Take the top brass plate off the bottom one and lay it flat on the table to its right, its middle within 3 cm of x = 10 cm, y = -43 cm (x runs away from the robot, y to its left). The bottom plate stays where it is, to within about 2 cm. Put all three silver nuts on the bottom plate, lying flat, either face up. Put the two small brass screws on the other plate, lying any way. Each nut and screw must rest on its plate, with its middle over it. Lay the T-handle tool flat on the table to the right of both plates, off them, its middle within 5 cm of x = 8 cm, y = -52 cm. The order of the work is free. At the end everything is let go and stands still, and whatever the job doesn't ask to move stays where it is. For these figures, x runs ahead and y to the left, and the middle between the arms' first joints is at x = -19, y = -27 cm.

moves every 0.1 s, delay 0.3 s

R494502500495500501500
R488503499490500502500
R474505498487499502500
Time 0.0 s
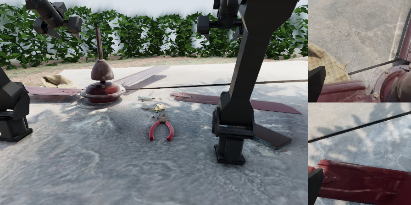C521 R564506438514565575598501481087 L408506461512564576599499485086

R464509498487499502500
R451512498487499502500
R443513498488500502500
R438514498488500502500
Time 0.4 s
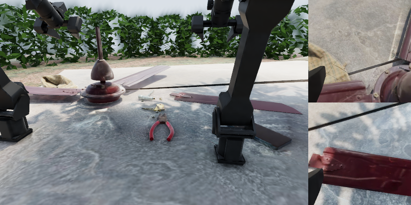C521 R556508438512575565598500482087 L408506461512564576599499485086

R438515497488499502500
R439514497487499502500
R439514497487500502500
R447512498487500502500
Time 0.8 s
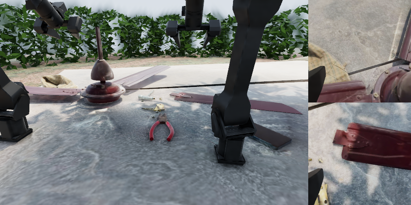C521 R533514437510585551599499483087 L408506461512564576599499485086

R455510498488500503500
R470507499488499503500
R480505499487499502500
R491502500492500501500
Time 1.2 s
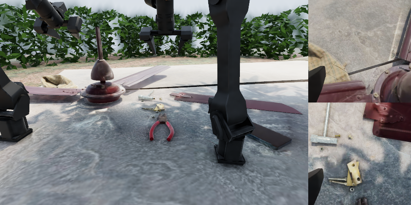C521 R510520435507593535599498484087 L408506461512564576599499485086

R496500500
hold
hold
hold
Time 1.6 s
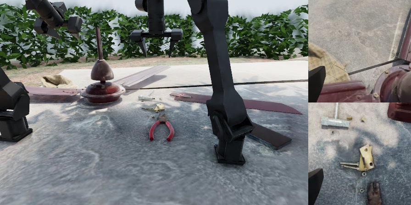C521 R503522435505598522599498485087 L408506461512564576599499485086

R501504500498498500460
R501508499496495500460
R501519497494494500464
R501527496494494500485
R501538495494494501506
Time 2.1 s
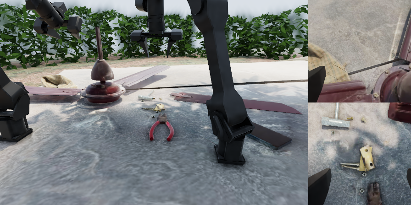C521 R503523435505598521599498486061 L408506461512564576599499485086

R502544495494494501500
R503550494494494500500
R502552493495494500500
R502551493495494500500
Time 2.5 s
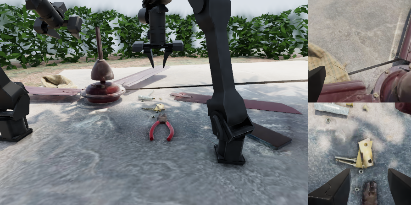C521 R504535433503599513600498495034 L408506461512564576599499485086

R502549494494494500500
R502540496494494500500
R501534497494494501500
R500523498496496501500
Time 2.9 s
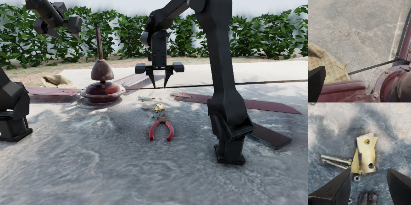C521 R505552431502600507600497502033 L408506461512564576599499485086

R500515499497497500500
R500506500
hold
hold
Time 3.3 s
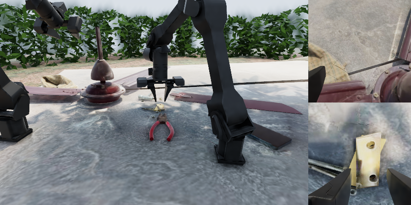C521 R506566429501600499599499510033 L408506461512564576599499485086

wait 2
R500504500
R502508500
R502512500
R501513500
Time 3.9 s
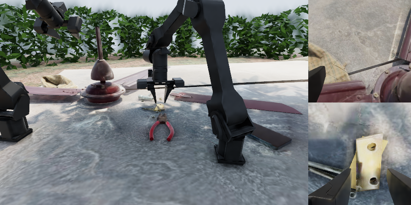C521 R506568429501600498599499511033 L408506461512564576599499485086

R500510500
R500507500
R500503500
R500502499
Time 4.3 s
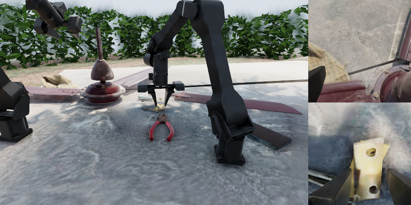C521 R507572430501600498599499511033 L408506461512564576599499485086

R500502499
R500502499
R500502499
R500502499
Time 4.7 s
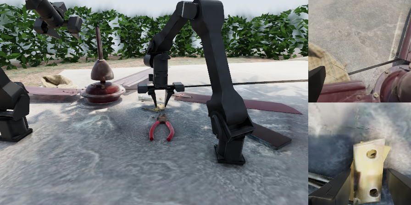C521 R507573430501600498599499511033 L408506461512564576599499485086

R500502499
R500502499
R500501499500500500483
R500499499500500500483
R501500499500500500492
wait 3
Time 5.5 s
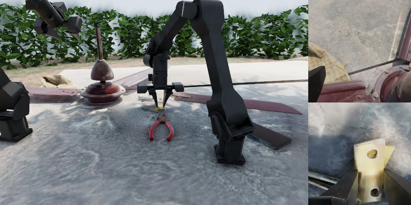C521 R506573429501600498599500511021 L408506461512564576599499485086

R501500500500500499506
hold
hold
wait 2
R500496500
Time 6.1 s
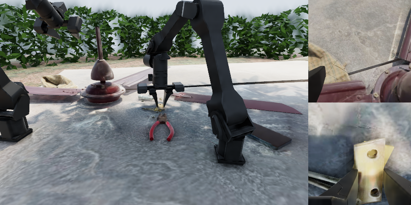C521 R506573429501600499599499511021 L408506461512564576599499485086

R500492500
R505485499500502501500
R510480497
R524485494500503500500
R534492491500504500500
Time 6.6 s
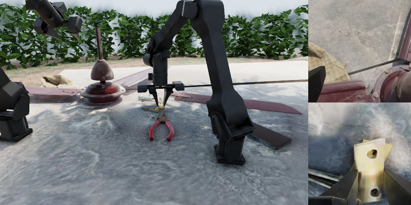C521 R507571429502600498599499511021 L408506461512564576599499485086

R535504491500504500500
R529511492500504500500
R515516495
R505516499500502500500
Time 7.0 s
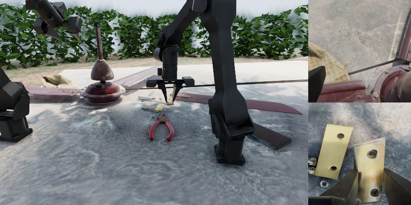C521 R517566427501600498600499506021 L408506461512564576599499485086

R499511500
R500508500
R499504500
R499502500
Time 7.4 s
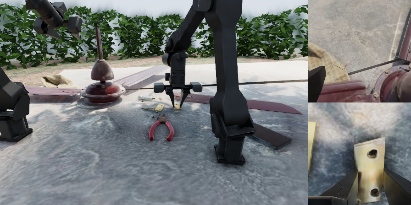C521 R523572425501600498600499503021 L408506461512564576599499485086

hold
hold
hold
hold
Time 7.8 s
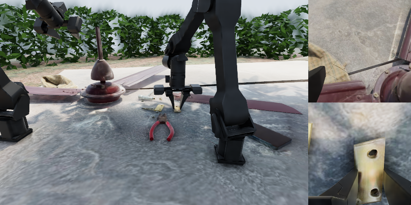C521 R523573425501600498600499503021 L408506461512564576599499485086

R500499500500500500514
R500499500500500500514
R500499501500500500510
hold
R500494500
R501489499
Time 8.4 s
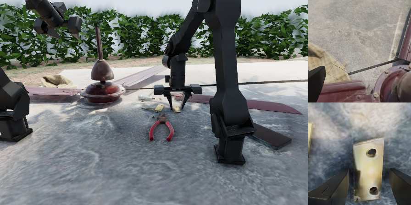C521 R523573425501600498600499503035 L408506461512564576599499485086

R497479506501493500500
R494474513500485500500
R485481529500479500500
R479492540500478500500
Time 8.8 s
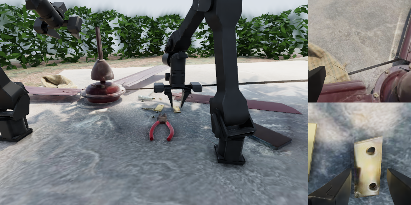C521 R523570426501600498600499503034 L408506461512564576599499485086

R475499546500477500500
R476501547500477500500
R479502541500477500500
R482503535500477500500
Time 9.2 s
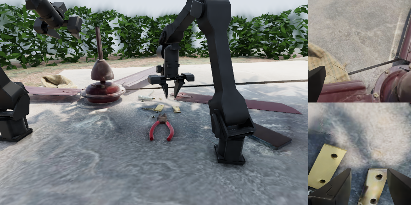C521 R516565438501600498595499530034 L408506461512564576599499485086

R488506521500485500500
R494508510500493500500
R499506504
R499502502
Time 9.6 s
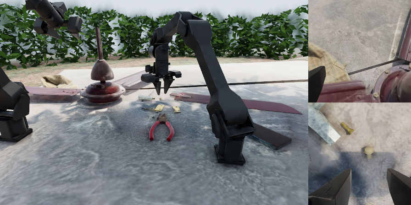C521 R508566453501600498582500558034 L408506461512564576599499485086

hold
hold
hold
R501505500500499500487
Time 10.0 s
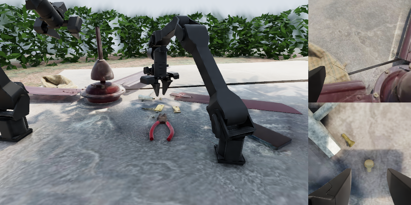C521 R507568455502600498580500560034 L408506461512564576599499485086

R502509500500498500487
R502512500500498500495
R500513500500499500507
R500510500
R500507500
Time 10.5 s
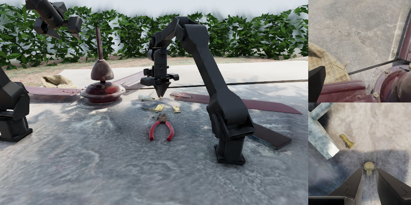C521 R507571454501600498579500562018 L408506461512564576599499485086

R500503500
R500502500
hold
hold
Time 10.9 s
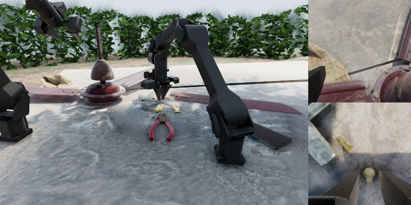C521 R508574455501600498578500562019 L408506461512564576599499485086

R500500500500500500481
R500499500500500500481
R500500500500500500492
R500500500500500500493
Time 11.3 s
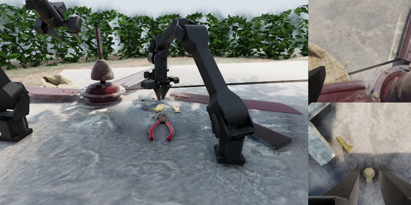C521 R508574455502600498578500562014 L408506461512564576599499485086

R500500499499500500493
R500500500500500500493
R500493500
R500487499
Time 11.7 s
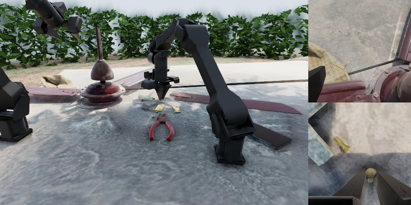C521 R508574455502600498578499562008 L408506461512564576599499485086

R506478489500493500494
R512473478500486501493
R521482461500479501493
R527493449500477500494
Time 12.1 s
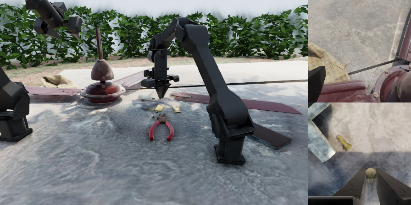C521 R508571454502600498578500563008 L408506461512564576599499485086

R528505449500476499493
R525510454500476500494
R515517473500481500494
R506522489500486500493
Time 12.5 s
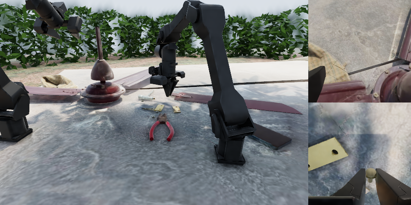C521 R517565438501600498557501582008 L408506461512564576599499485086

R501515499501494500494
R501508500
R500503501
hold
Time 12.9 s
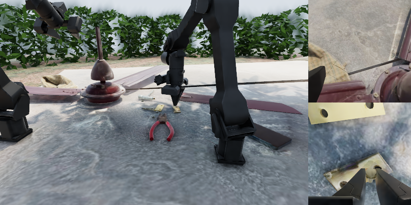C521 R522571428501600498536501593008 L408506461512564576599499485086

hold
hold
hold
hold
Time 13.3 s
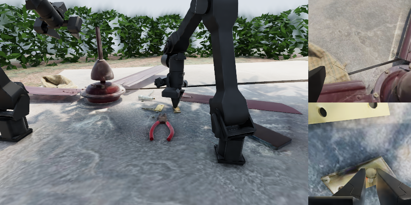C521 R522573428501600498535501593008 L408506461512564576599499485086

R500499501500500500514
R501499500500500500514
R500499501500500500513
R500499499
R500495500
R500493500
R500484500501502500500
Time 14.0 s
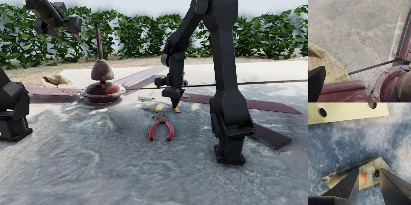C521 R522572428501600498536501593019 L408506461512564576599499485086

R500478500501505501500
R492474508503519502500
R485474515504531503500
R477484525506536504500
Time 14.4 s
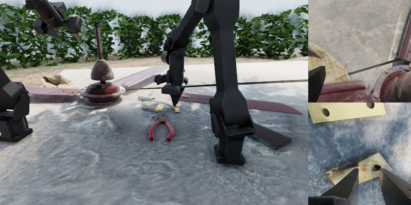C521 R522568429501600499537500593020 L408506461512564576599499485086

R473495529506536503500
R471500531505536503500
R470500532505536503500
R470501532506536504500
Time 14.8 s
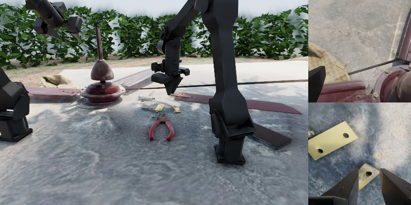C521 R516560436499600506571497570020 L408506461512564576599499485086

R471501531506536503500
R472500530505536503500
R473500530505536503500
R477502524505531503500
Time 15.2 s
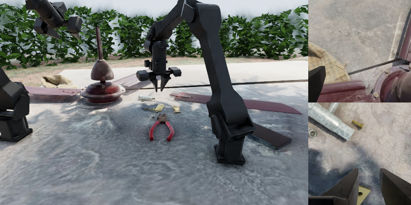C521 R503561448500599514596496527020 L408506461512564576599499485086

R481504519504526503500
R490507511502514501500
R496508504501505500500
R500505501
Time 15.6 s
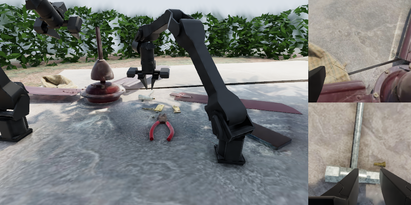C521 R494562458504598520599499485020 L408506461512564576599499485086

R500503500
hold
hold
hold
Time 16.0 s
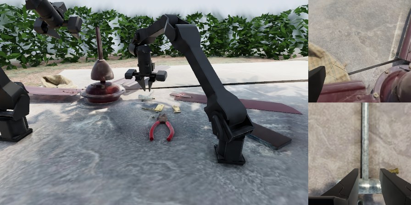C521 R492565461506598521596500473020 L408506461512564576599499485086

hold
R499501501
R499503502501500500500
R500509503
R500514502501499500500
R500516501
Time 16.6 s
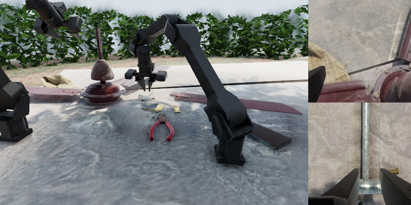C521 R492565461506597521596500474020 L408506461512564576599499485086

R499516500
R500512500
R500507500
R501504500
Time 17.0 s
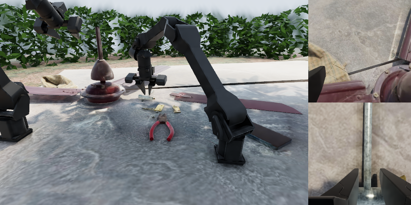C521 R491570461506597523597500474020 L408506461512564576599499485086

R500502500
hold
hold
hold
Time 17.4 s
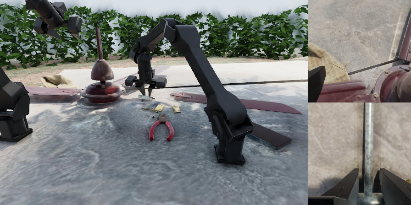C521 R491573461506597523597500474020 L408506461512564576599499485086

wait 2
R501499500501500500481
R500499500501500500481
R500501500500500500493
R500500500500500500495
R500499500500500500495
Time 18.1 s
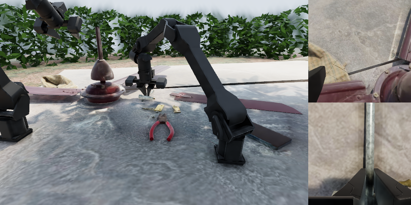C521 R491573461506597523597500474007 L408506461512564576599499485086

R500500500500500500495
R500494500
R500489500
R500477500
R501468499
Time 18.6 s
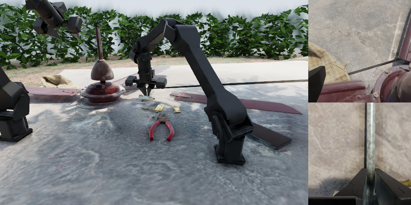C521 R492573461506597523597500474006 L408506461512564576599499485086

R515471485
R528477472
R538489461500498500495
R541497458
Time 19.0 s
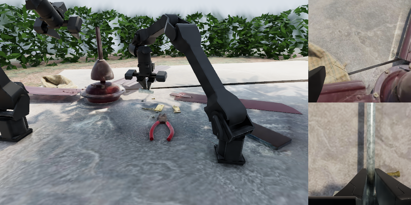C521 R492563460506597523597500475006 L408506461512564576599499485086

R542502456500497500495
R542502456
R542501456500498500495
R543501456500497500495
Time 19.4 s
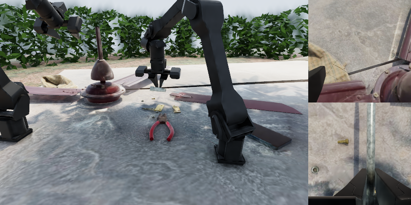C521 R507559446505597523597500477006 L408506461512564576599499485086

R543501456
R542501456500498500495
R541504457500498500495
R541507457500497500495
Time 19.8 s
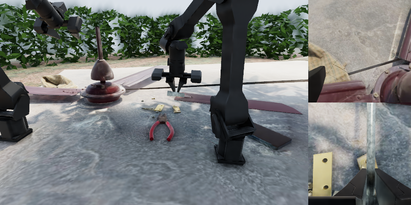C521 R524558428504597524598501480006 L408506461512564576599499485086

R528520471
R515533485500497500495
R504531495
R502524498
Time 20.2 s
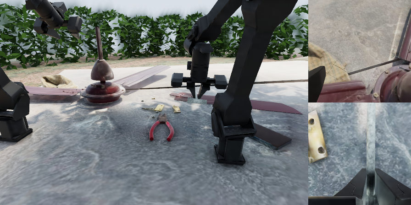C521 R541560412503597524599501483006 L408506461512564576599499485086

R500514500
R500509500
R500504500
R500503499
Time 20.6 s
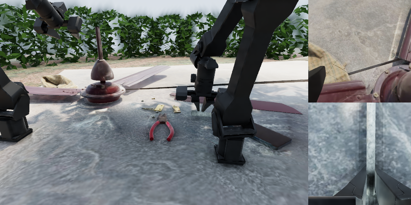C521 R543570409502597525599501486006 L408506461512564576599499485086

hold
hold
hold
hold
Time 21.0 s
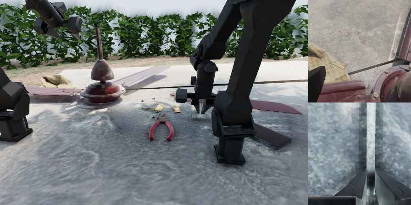C521 R543572409502597525599501486006 L408506461512564576599499485086

R500500500499501500517
R500499500500500500517
R500498500500500500516
hold
R500495501
R500491501
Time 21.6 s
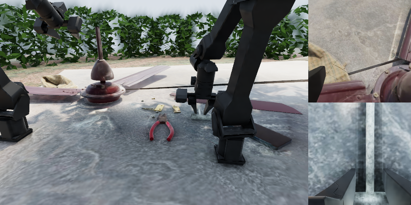C521 R543572409502597524599501485024 L408506461512564576599499485086

R500487501
R500486500
R496478505500497500500
R491470510499494499500
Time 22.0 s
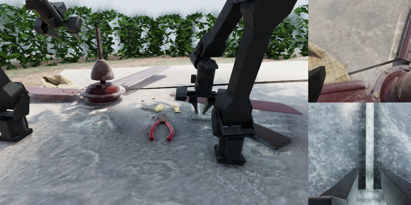C521 R543570409502597524599501485021 L408506461512564576599499485086

R479477524498480498500
R469490534496467496500
R464498540495460495500
R464499541495460496500
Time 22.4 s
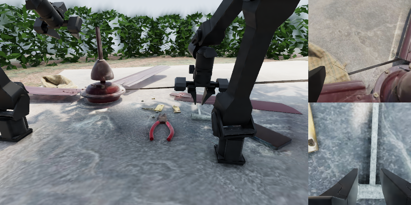C521 R540561412502597523600500492021 L408506461512564576599499485086

R464500540495462496500
R464501540495461496500
R464500541496461496500
R464500541496461496500
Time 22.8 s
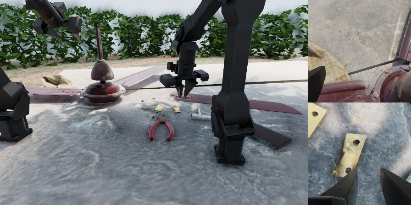C521 R526560428496599516590496544021 L408506461512564576599499485086

R464500540495461495500
R464500540495460495500
R471506533496466496500
R477513526497472497500
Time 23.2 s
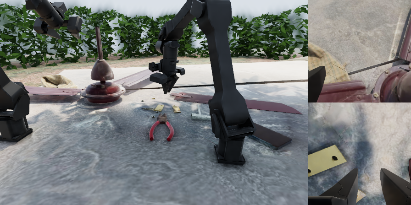C521 R512561444496600507554497584021 L408506461512564576599499485086

R488516514498485498500
R496515504499495499500
R500509500
R500504500
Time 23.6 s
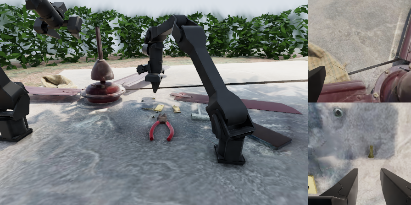C521 R501565456499600499513501599021 L408506461512564576599499485086

hold
hold
R500504501500501501500
R501508503500503502500
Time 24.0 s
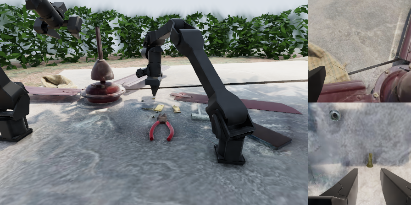C521 R500568456499600499511501599021 L408506461512564576599499485086

R501513502500503501500
R500513501
R500511499
R500508499
R500504500
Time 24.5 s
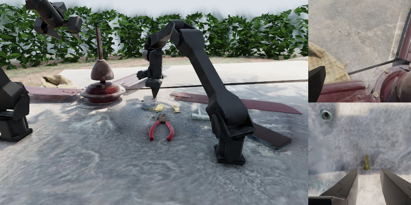C521 R501572457498600499514501599021 L408506461512564576599499485086

R499502499
R500502499
R500502499
R500502500
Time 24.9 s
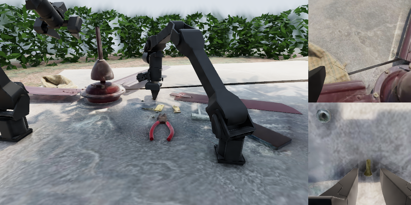C521 R501574457498600500514501599021 L408506461512564576599499485086

R500502500
hold
hold
R500500499500500500479
R500499499500500500479
R500500499499500500491
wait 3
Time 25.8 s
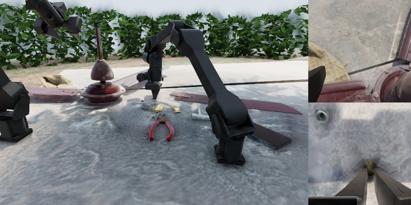C521 R501574457498600500514500599005 L408506461512564576599499485086

R500494499
R500487499
R506478491
R513473482
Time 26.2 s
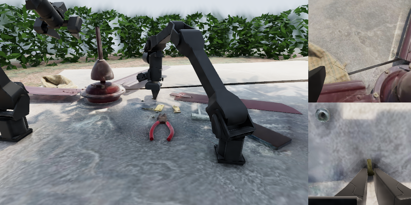C521 R501573457498600499514501599005 L408506461512564576599499485086

R524483465500501499496
R532494453
R536501447500500498496
R535501447
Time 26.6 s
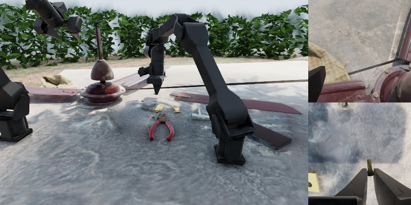C521 R504565451498600499515502599005 L408506461512564576599499485086

R532505453500500498496
R528511458
R517517476
R507521491
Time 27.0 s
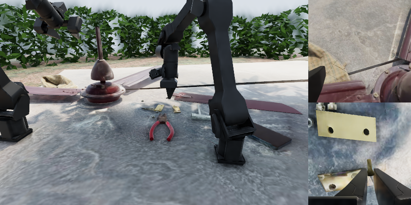C521 R517565431500600498515502599005 L408506461512564576599499485086

R501515500
R500508500
R500503501
R500502501
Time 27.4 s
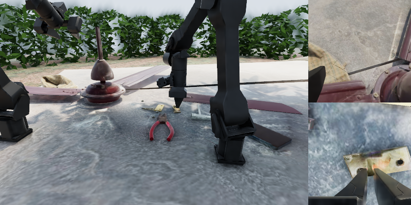C521 R524570422501600499515501599005 L408506461512564576599499485086

hold
hold
hold
hold
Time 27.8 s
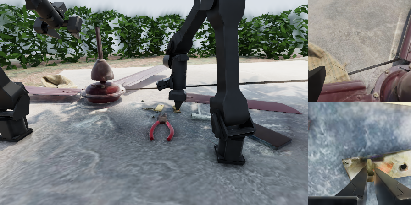C521 R523573422501600499515501599005 L408506461512564576599499485086

R500499500500500499516
R500498500500500499516
R500498501500500500515
hold
R500498500
R500497499
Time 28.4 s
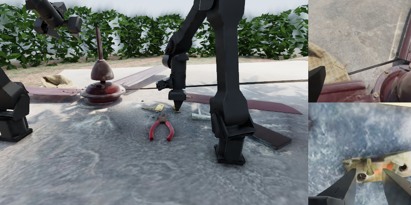C521 R523572422501600499514501599022 L408506461512564576599499485086

R500493499500503500500
R500489500500506500500
R498486499500521500500
R495484499500534500500
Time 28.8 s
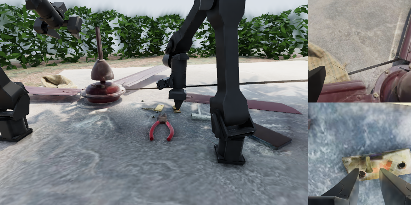C521 R524571423501600499515501599019 L408506461512564576599499485086

R488486498500540499500
R481490496500539499500
R475496495500539500500
R473500494500540500500
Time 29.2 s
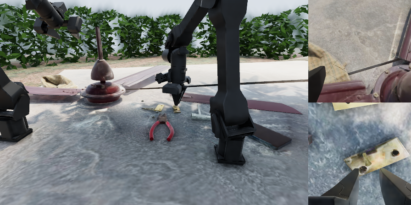C521 R522566422501600499546501589019 L408506461512564576599499485086

R474502494500540500500
R475502495500540500500
R479503496500540500500
R481504497500539500500
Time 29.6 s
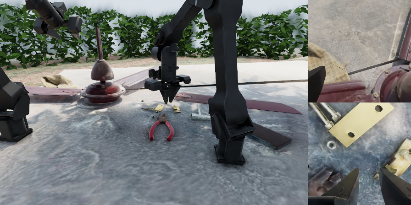C521 R514565421501600499582500558019 L408506461512564576599499485086

R487506497500534500500
R491507498500528500500
R497507499500515500500
R499505499500505500500
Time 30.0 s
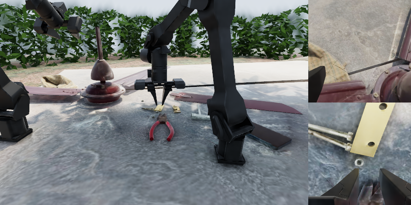C521 R504566419501600499600499500019 L408506461512564576599499485086

R500502499
hold
hold
hold
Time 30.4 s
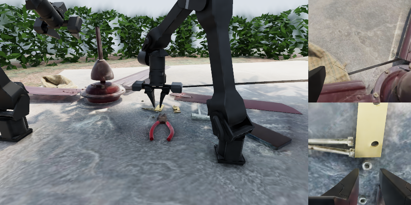C521 R503568418501600499598499481019 L408506461512564576599499485086

R500504500
R499508499
R499511498
R500512499
R500510500
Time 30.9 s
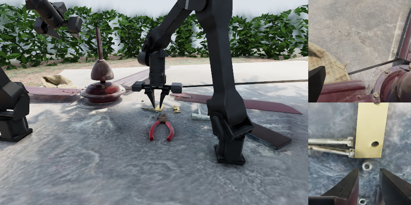C521 R503569418501600499598499482019 L408506461512564576599499485086

R500506500
R500503499
hold
hold
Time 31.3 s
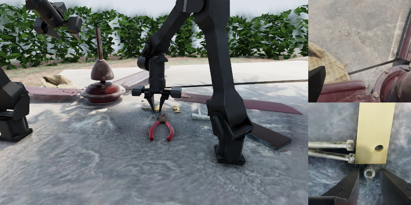C521 R503573418501600499598499482019 L408506461512564576599499485086

hold
R500500499499500499487
R500499500499500499487
hold
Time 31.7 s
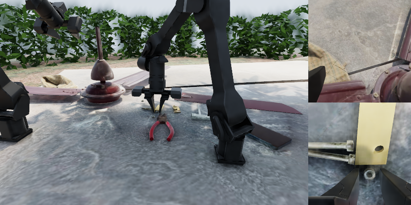C521 R503574418501600499598499482019 L408506461512564576599499485086

hold
hold
hold
R501496500
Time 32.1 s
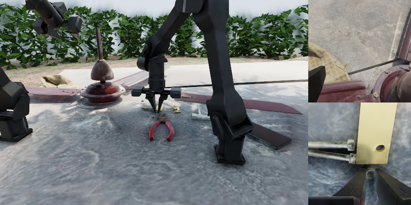C521 R502574418501600498598498482007 L408506461512564576599499485086

R500492500
R500483503
R501477506
R503485515
R504498523
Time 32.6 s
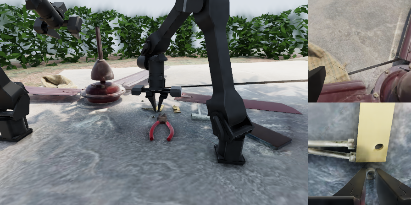C521 R502572418502600498598498482007 L408506461512564576599499485086

R503510516
R501515506
R500513499
R499508499
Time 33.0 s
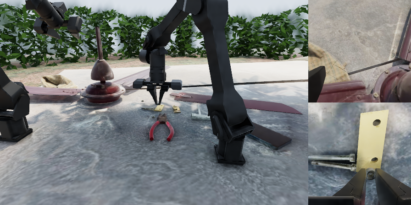C521 R504568424502600498598498481007 L408506461512564576599499485086

R500503500
hold
hold
hold
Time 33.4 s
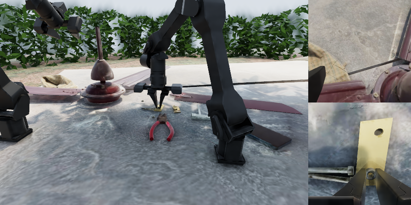C521 R504572425502600498598498482007 L408506461512564576599499485086

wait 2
R500500500500500501514
R499499501500500501514
R500499500500500500510
hold
R499496500
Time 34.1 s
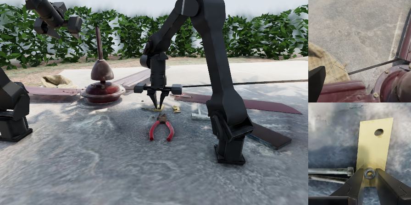C521 R504572425501600498598498481017 L408506461512564576599499485086

R500494499
R500486498500489500500
R499481497500477500500
R496483486500467500500
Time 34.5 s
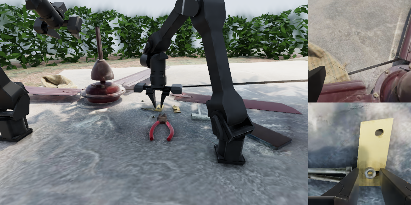C521 R504572425501600498598498482020 L408506461512564576599499485086

R494489474500465500500
R492498468500463500500
R491502467500464500500
R492506473500464500500
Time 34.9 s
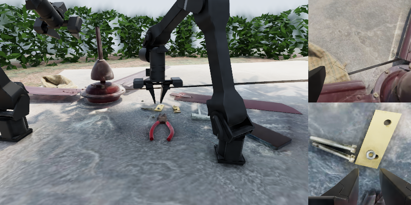C521 R503565421502600498599499514020 L408506461512564576599499485086

R494508479500464501500
R498509489500477500500
R500508495500489500500
R500504500
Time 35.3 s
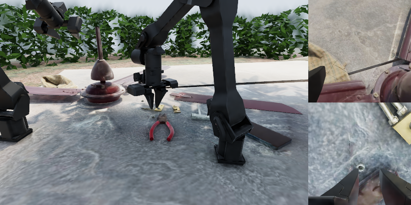C521 R500566409502600498580500560020 L408506461512564576599499485086

hold
hold
hold
R499503500500497500500
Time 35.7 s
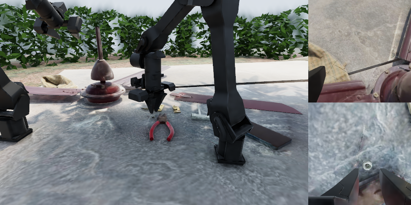C521 R500569407502600499569500572020 L408506461512564576599499485086

R499508500500494500500
R500511500500494500500
R501511500500497500500
R501509500
R500507500
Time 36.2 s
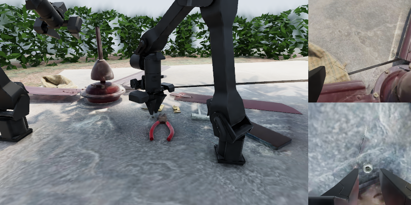C521 R499571407502600499566500576020 L408506461512564576599499485086

R500503500
hold
hold
hold
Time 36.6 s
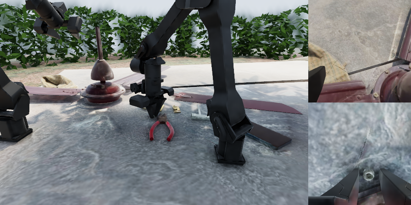C521 R499574407502600499564500577020 L408506461512564576599499485086

R500500500500500500487
R500500500500500500487
hold
hold
hold
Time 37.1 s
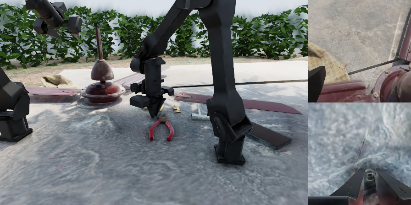C521 R500574407502600499564500577009 L408506461512564576599499485086

hold
R500496500
R500493500
R500486503500506500500
R501480506501513500500
R505481520501524500500
R508486531500531500500
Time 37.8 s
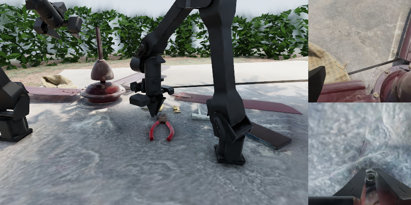C521 R500572407502600499565500576007 L408506461512564576599499485086

R510493540500534500500
R511496542500535500500
R509504536500534500500
R507509529501534500500
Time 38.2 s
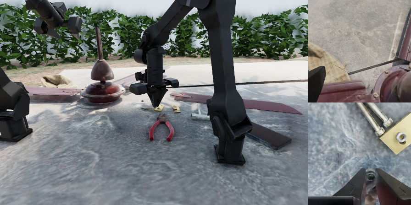C521 R502566416502600498586499550007 L408506461512564576599499485086

R503513514500526500500
R502514506500518500500
R500511501500508500500
R500507500
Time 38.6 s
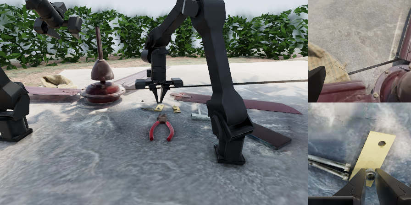C521 R505568428501600498600499506007 L408506461512564576599499485086

R500503500
R500502500
hold
hold
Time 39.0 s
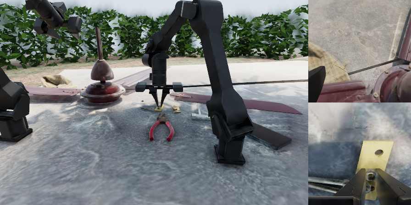C521 R505572429501600498600498494007 L408506461512564576599499485086

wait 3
R500499500500500500514
R501499500500500500514
R500499501500500500510
hold
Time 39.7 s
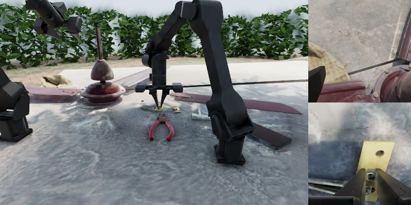C521 R505573429501600498600498495009 L408506461512564576599499485086

R499492500
R500487500
R492480509501503500500
R485476517501507500500
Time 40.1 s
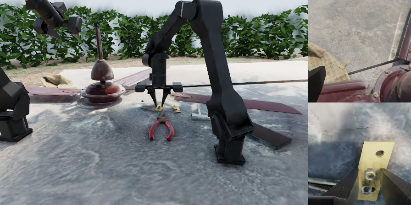C521 R505572429501600498600499495020 L408506461512564576599499485086

R473485530502509500500
R466496539501510500500
R465504538501509500500
R469504534501509500500
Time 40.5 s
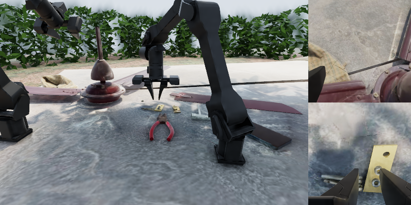C521 R502565432501600499600499491020 L408506461512564576599499485086

R481508521501507500500
R491510511501504500500
R498507503
R500503501
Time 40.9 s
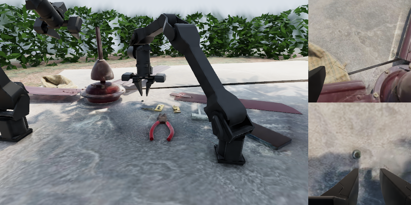C521 R488566447502600500597498477020 L408506461512564576599499485086

hold
hold
hold
hold
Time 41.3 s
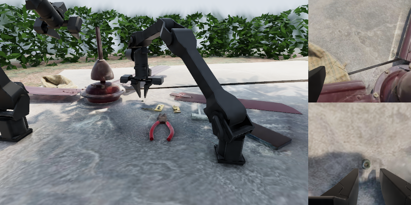C521 R487569449502600500597498475020 L408506461512564576599499485086

R499503501
R499508501
R499511501501500500500
R500512501
R500510500
R500507500
R500504500
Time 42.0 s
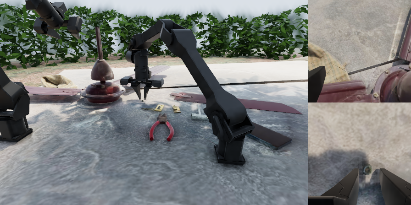C521 R487572449502600501597499475020 L408506461512564576599499485086

hold
hold
hold
hold
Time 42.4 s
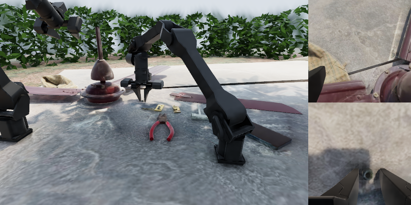C521 R487574449502600501597499475020 L408506461512564576599499485086

hold
R501500500500500499487
R500501500500500499487
hold
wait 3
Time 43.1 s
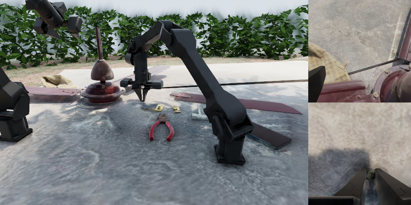C521 R486574449502600502597498475007 L408506461512564576599499485086

R501495500
R501490500
R507482494
R514476488500500501500
R528484476
R537493468499500501500
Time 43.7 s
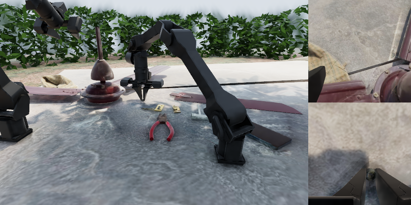C521 R487572449503600501597498475007 L408506461512564576599499485086

R538503467498500501500
R534506471
R520513483
R508517493499499500500
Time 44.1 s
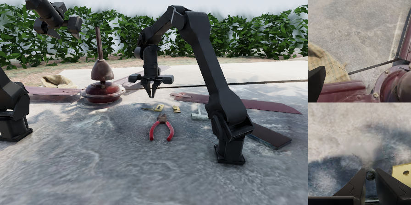C521 R499566439502600500597498474007 L408506461512564576599499485086

R500513499
R500507500
R499503501
R499502501
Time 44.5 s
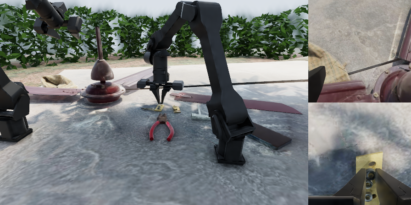C521 R506571433502600498597498474007 L408506461512564576599499485086

hold
hold
hold
hold
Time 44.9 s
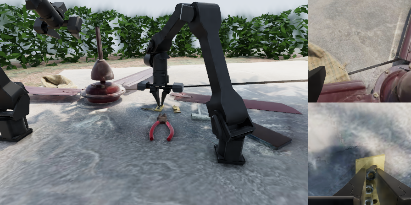C521 R506573433502600498597498475007 L408506461512564576599499485086

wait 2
R500499500500500500540
R500498500500500500540
R500498500500500500540
R500498500500500500540
R500494500500500500531
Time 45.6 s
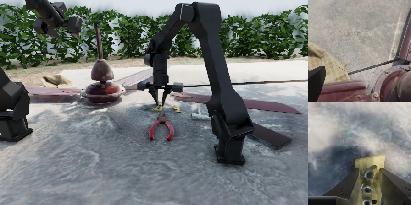C521 R506573433502600498597498475029 L408506461512564576599499485086

R500489501501500500517
R501477500503500500500
R502468499504499500500
R509461492506498499500
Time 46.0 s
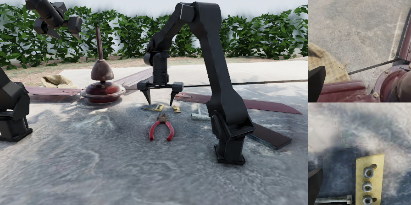C521 R506571433502600498597498475087 L408506461512564576599499485086

R517458485508497498500
R523460479509496498500
R526463476509496498500
R524468478508497498500
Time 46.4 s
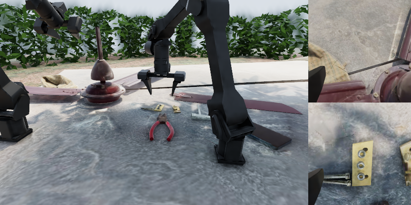C521 R508558431502600504597499476086 L408506461512564576599499485086

R520473481508497498500
R514481487508497498500
R510488492507497498500
R504495496503498499500
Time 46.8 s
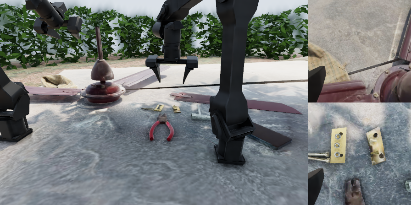C521 R518543423504599516598500481086 L408506461512564576599499485086

R501498499
hold
hold
hold
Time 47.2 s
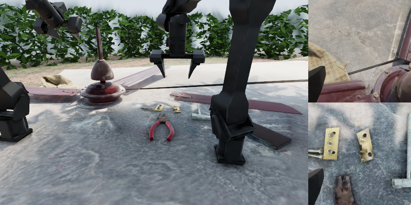C521 R521539420505597524599499485086 L408506461512564576599499485086

hold
hold
hold
hold
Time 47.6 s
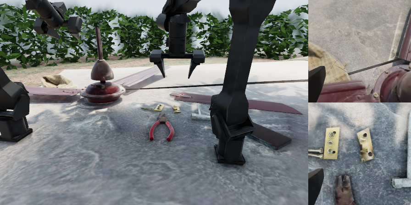C521 R521539420505597524599499485086 L408506461512564576599499485086

hold
hold
hold
hold
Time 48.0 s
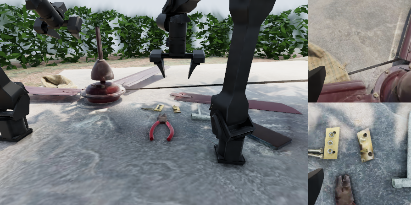C521 R521539420504597524599499485086 L408506461512564576599499485086

hold
hold
hold
hold
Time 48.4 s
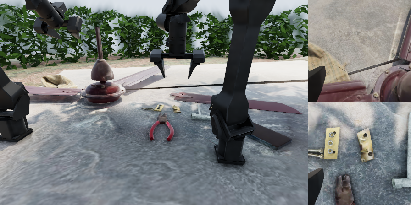C521 R521539420504597524599499485086 L408506461512564576599499485086

done
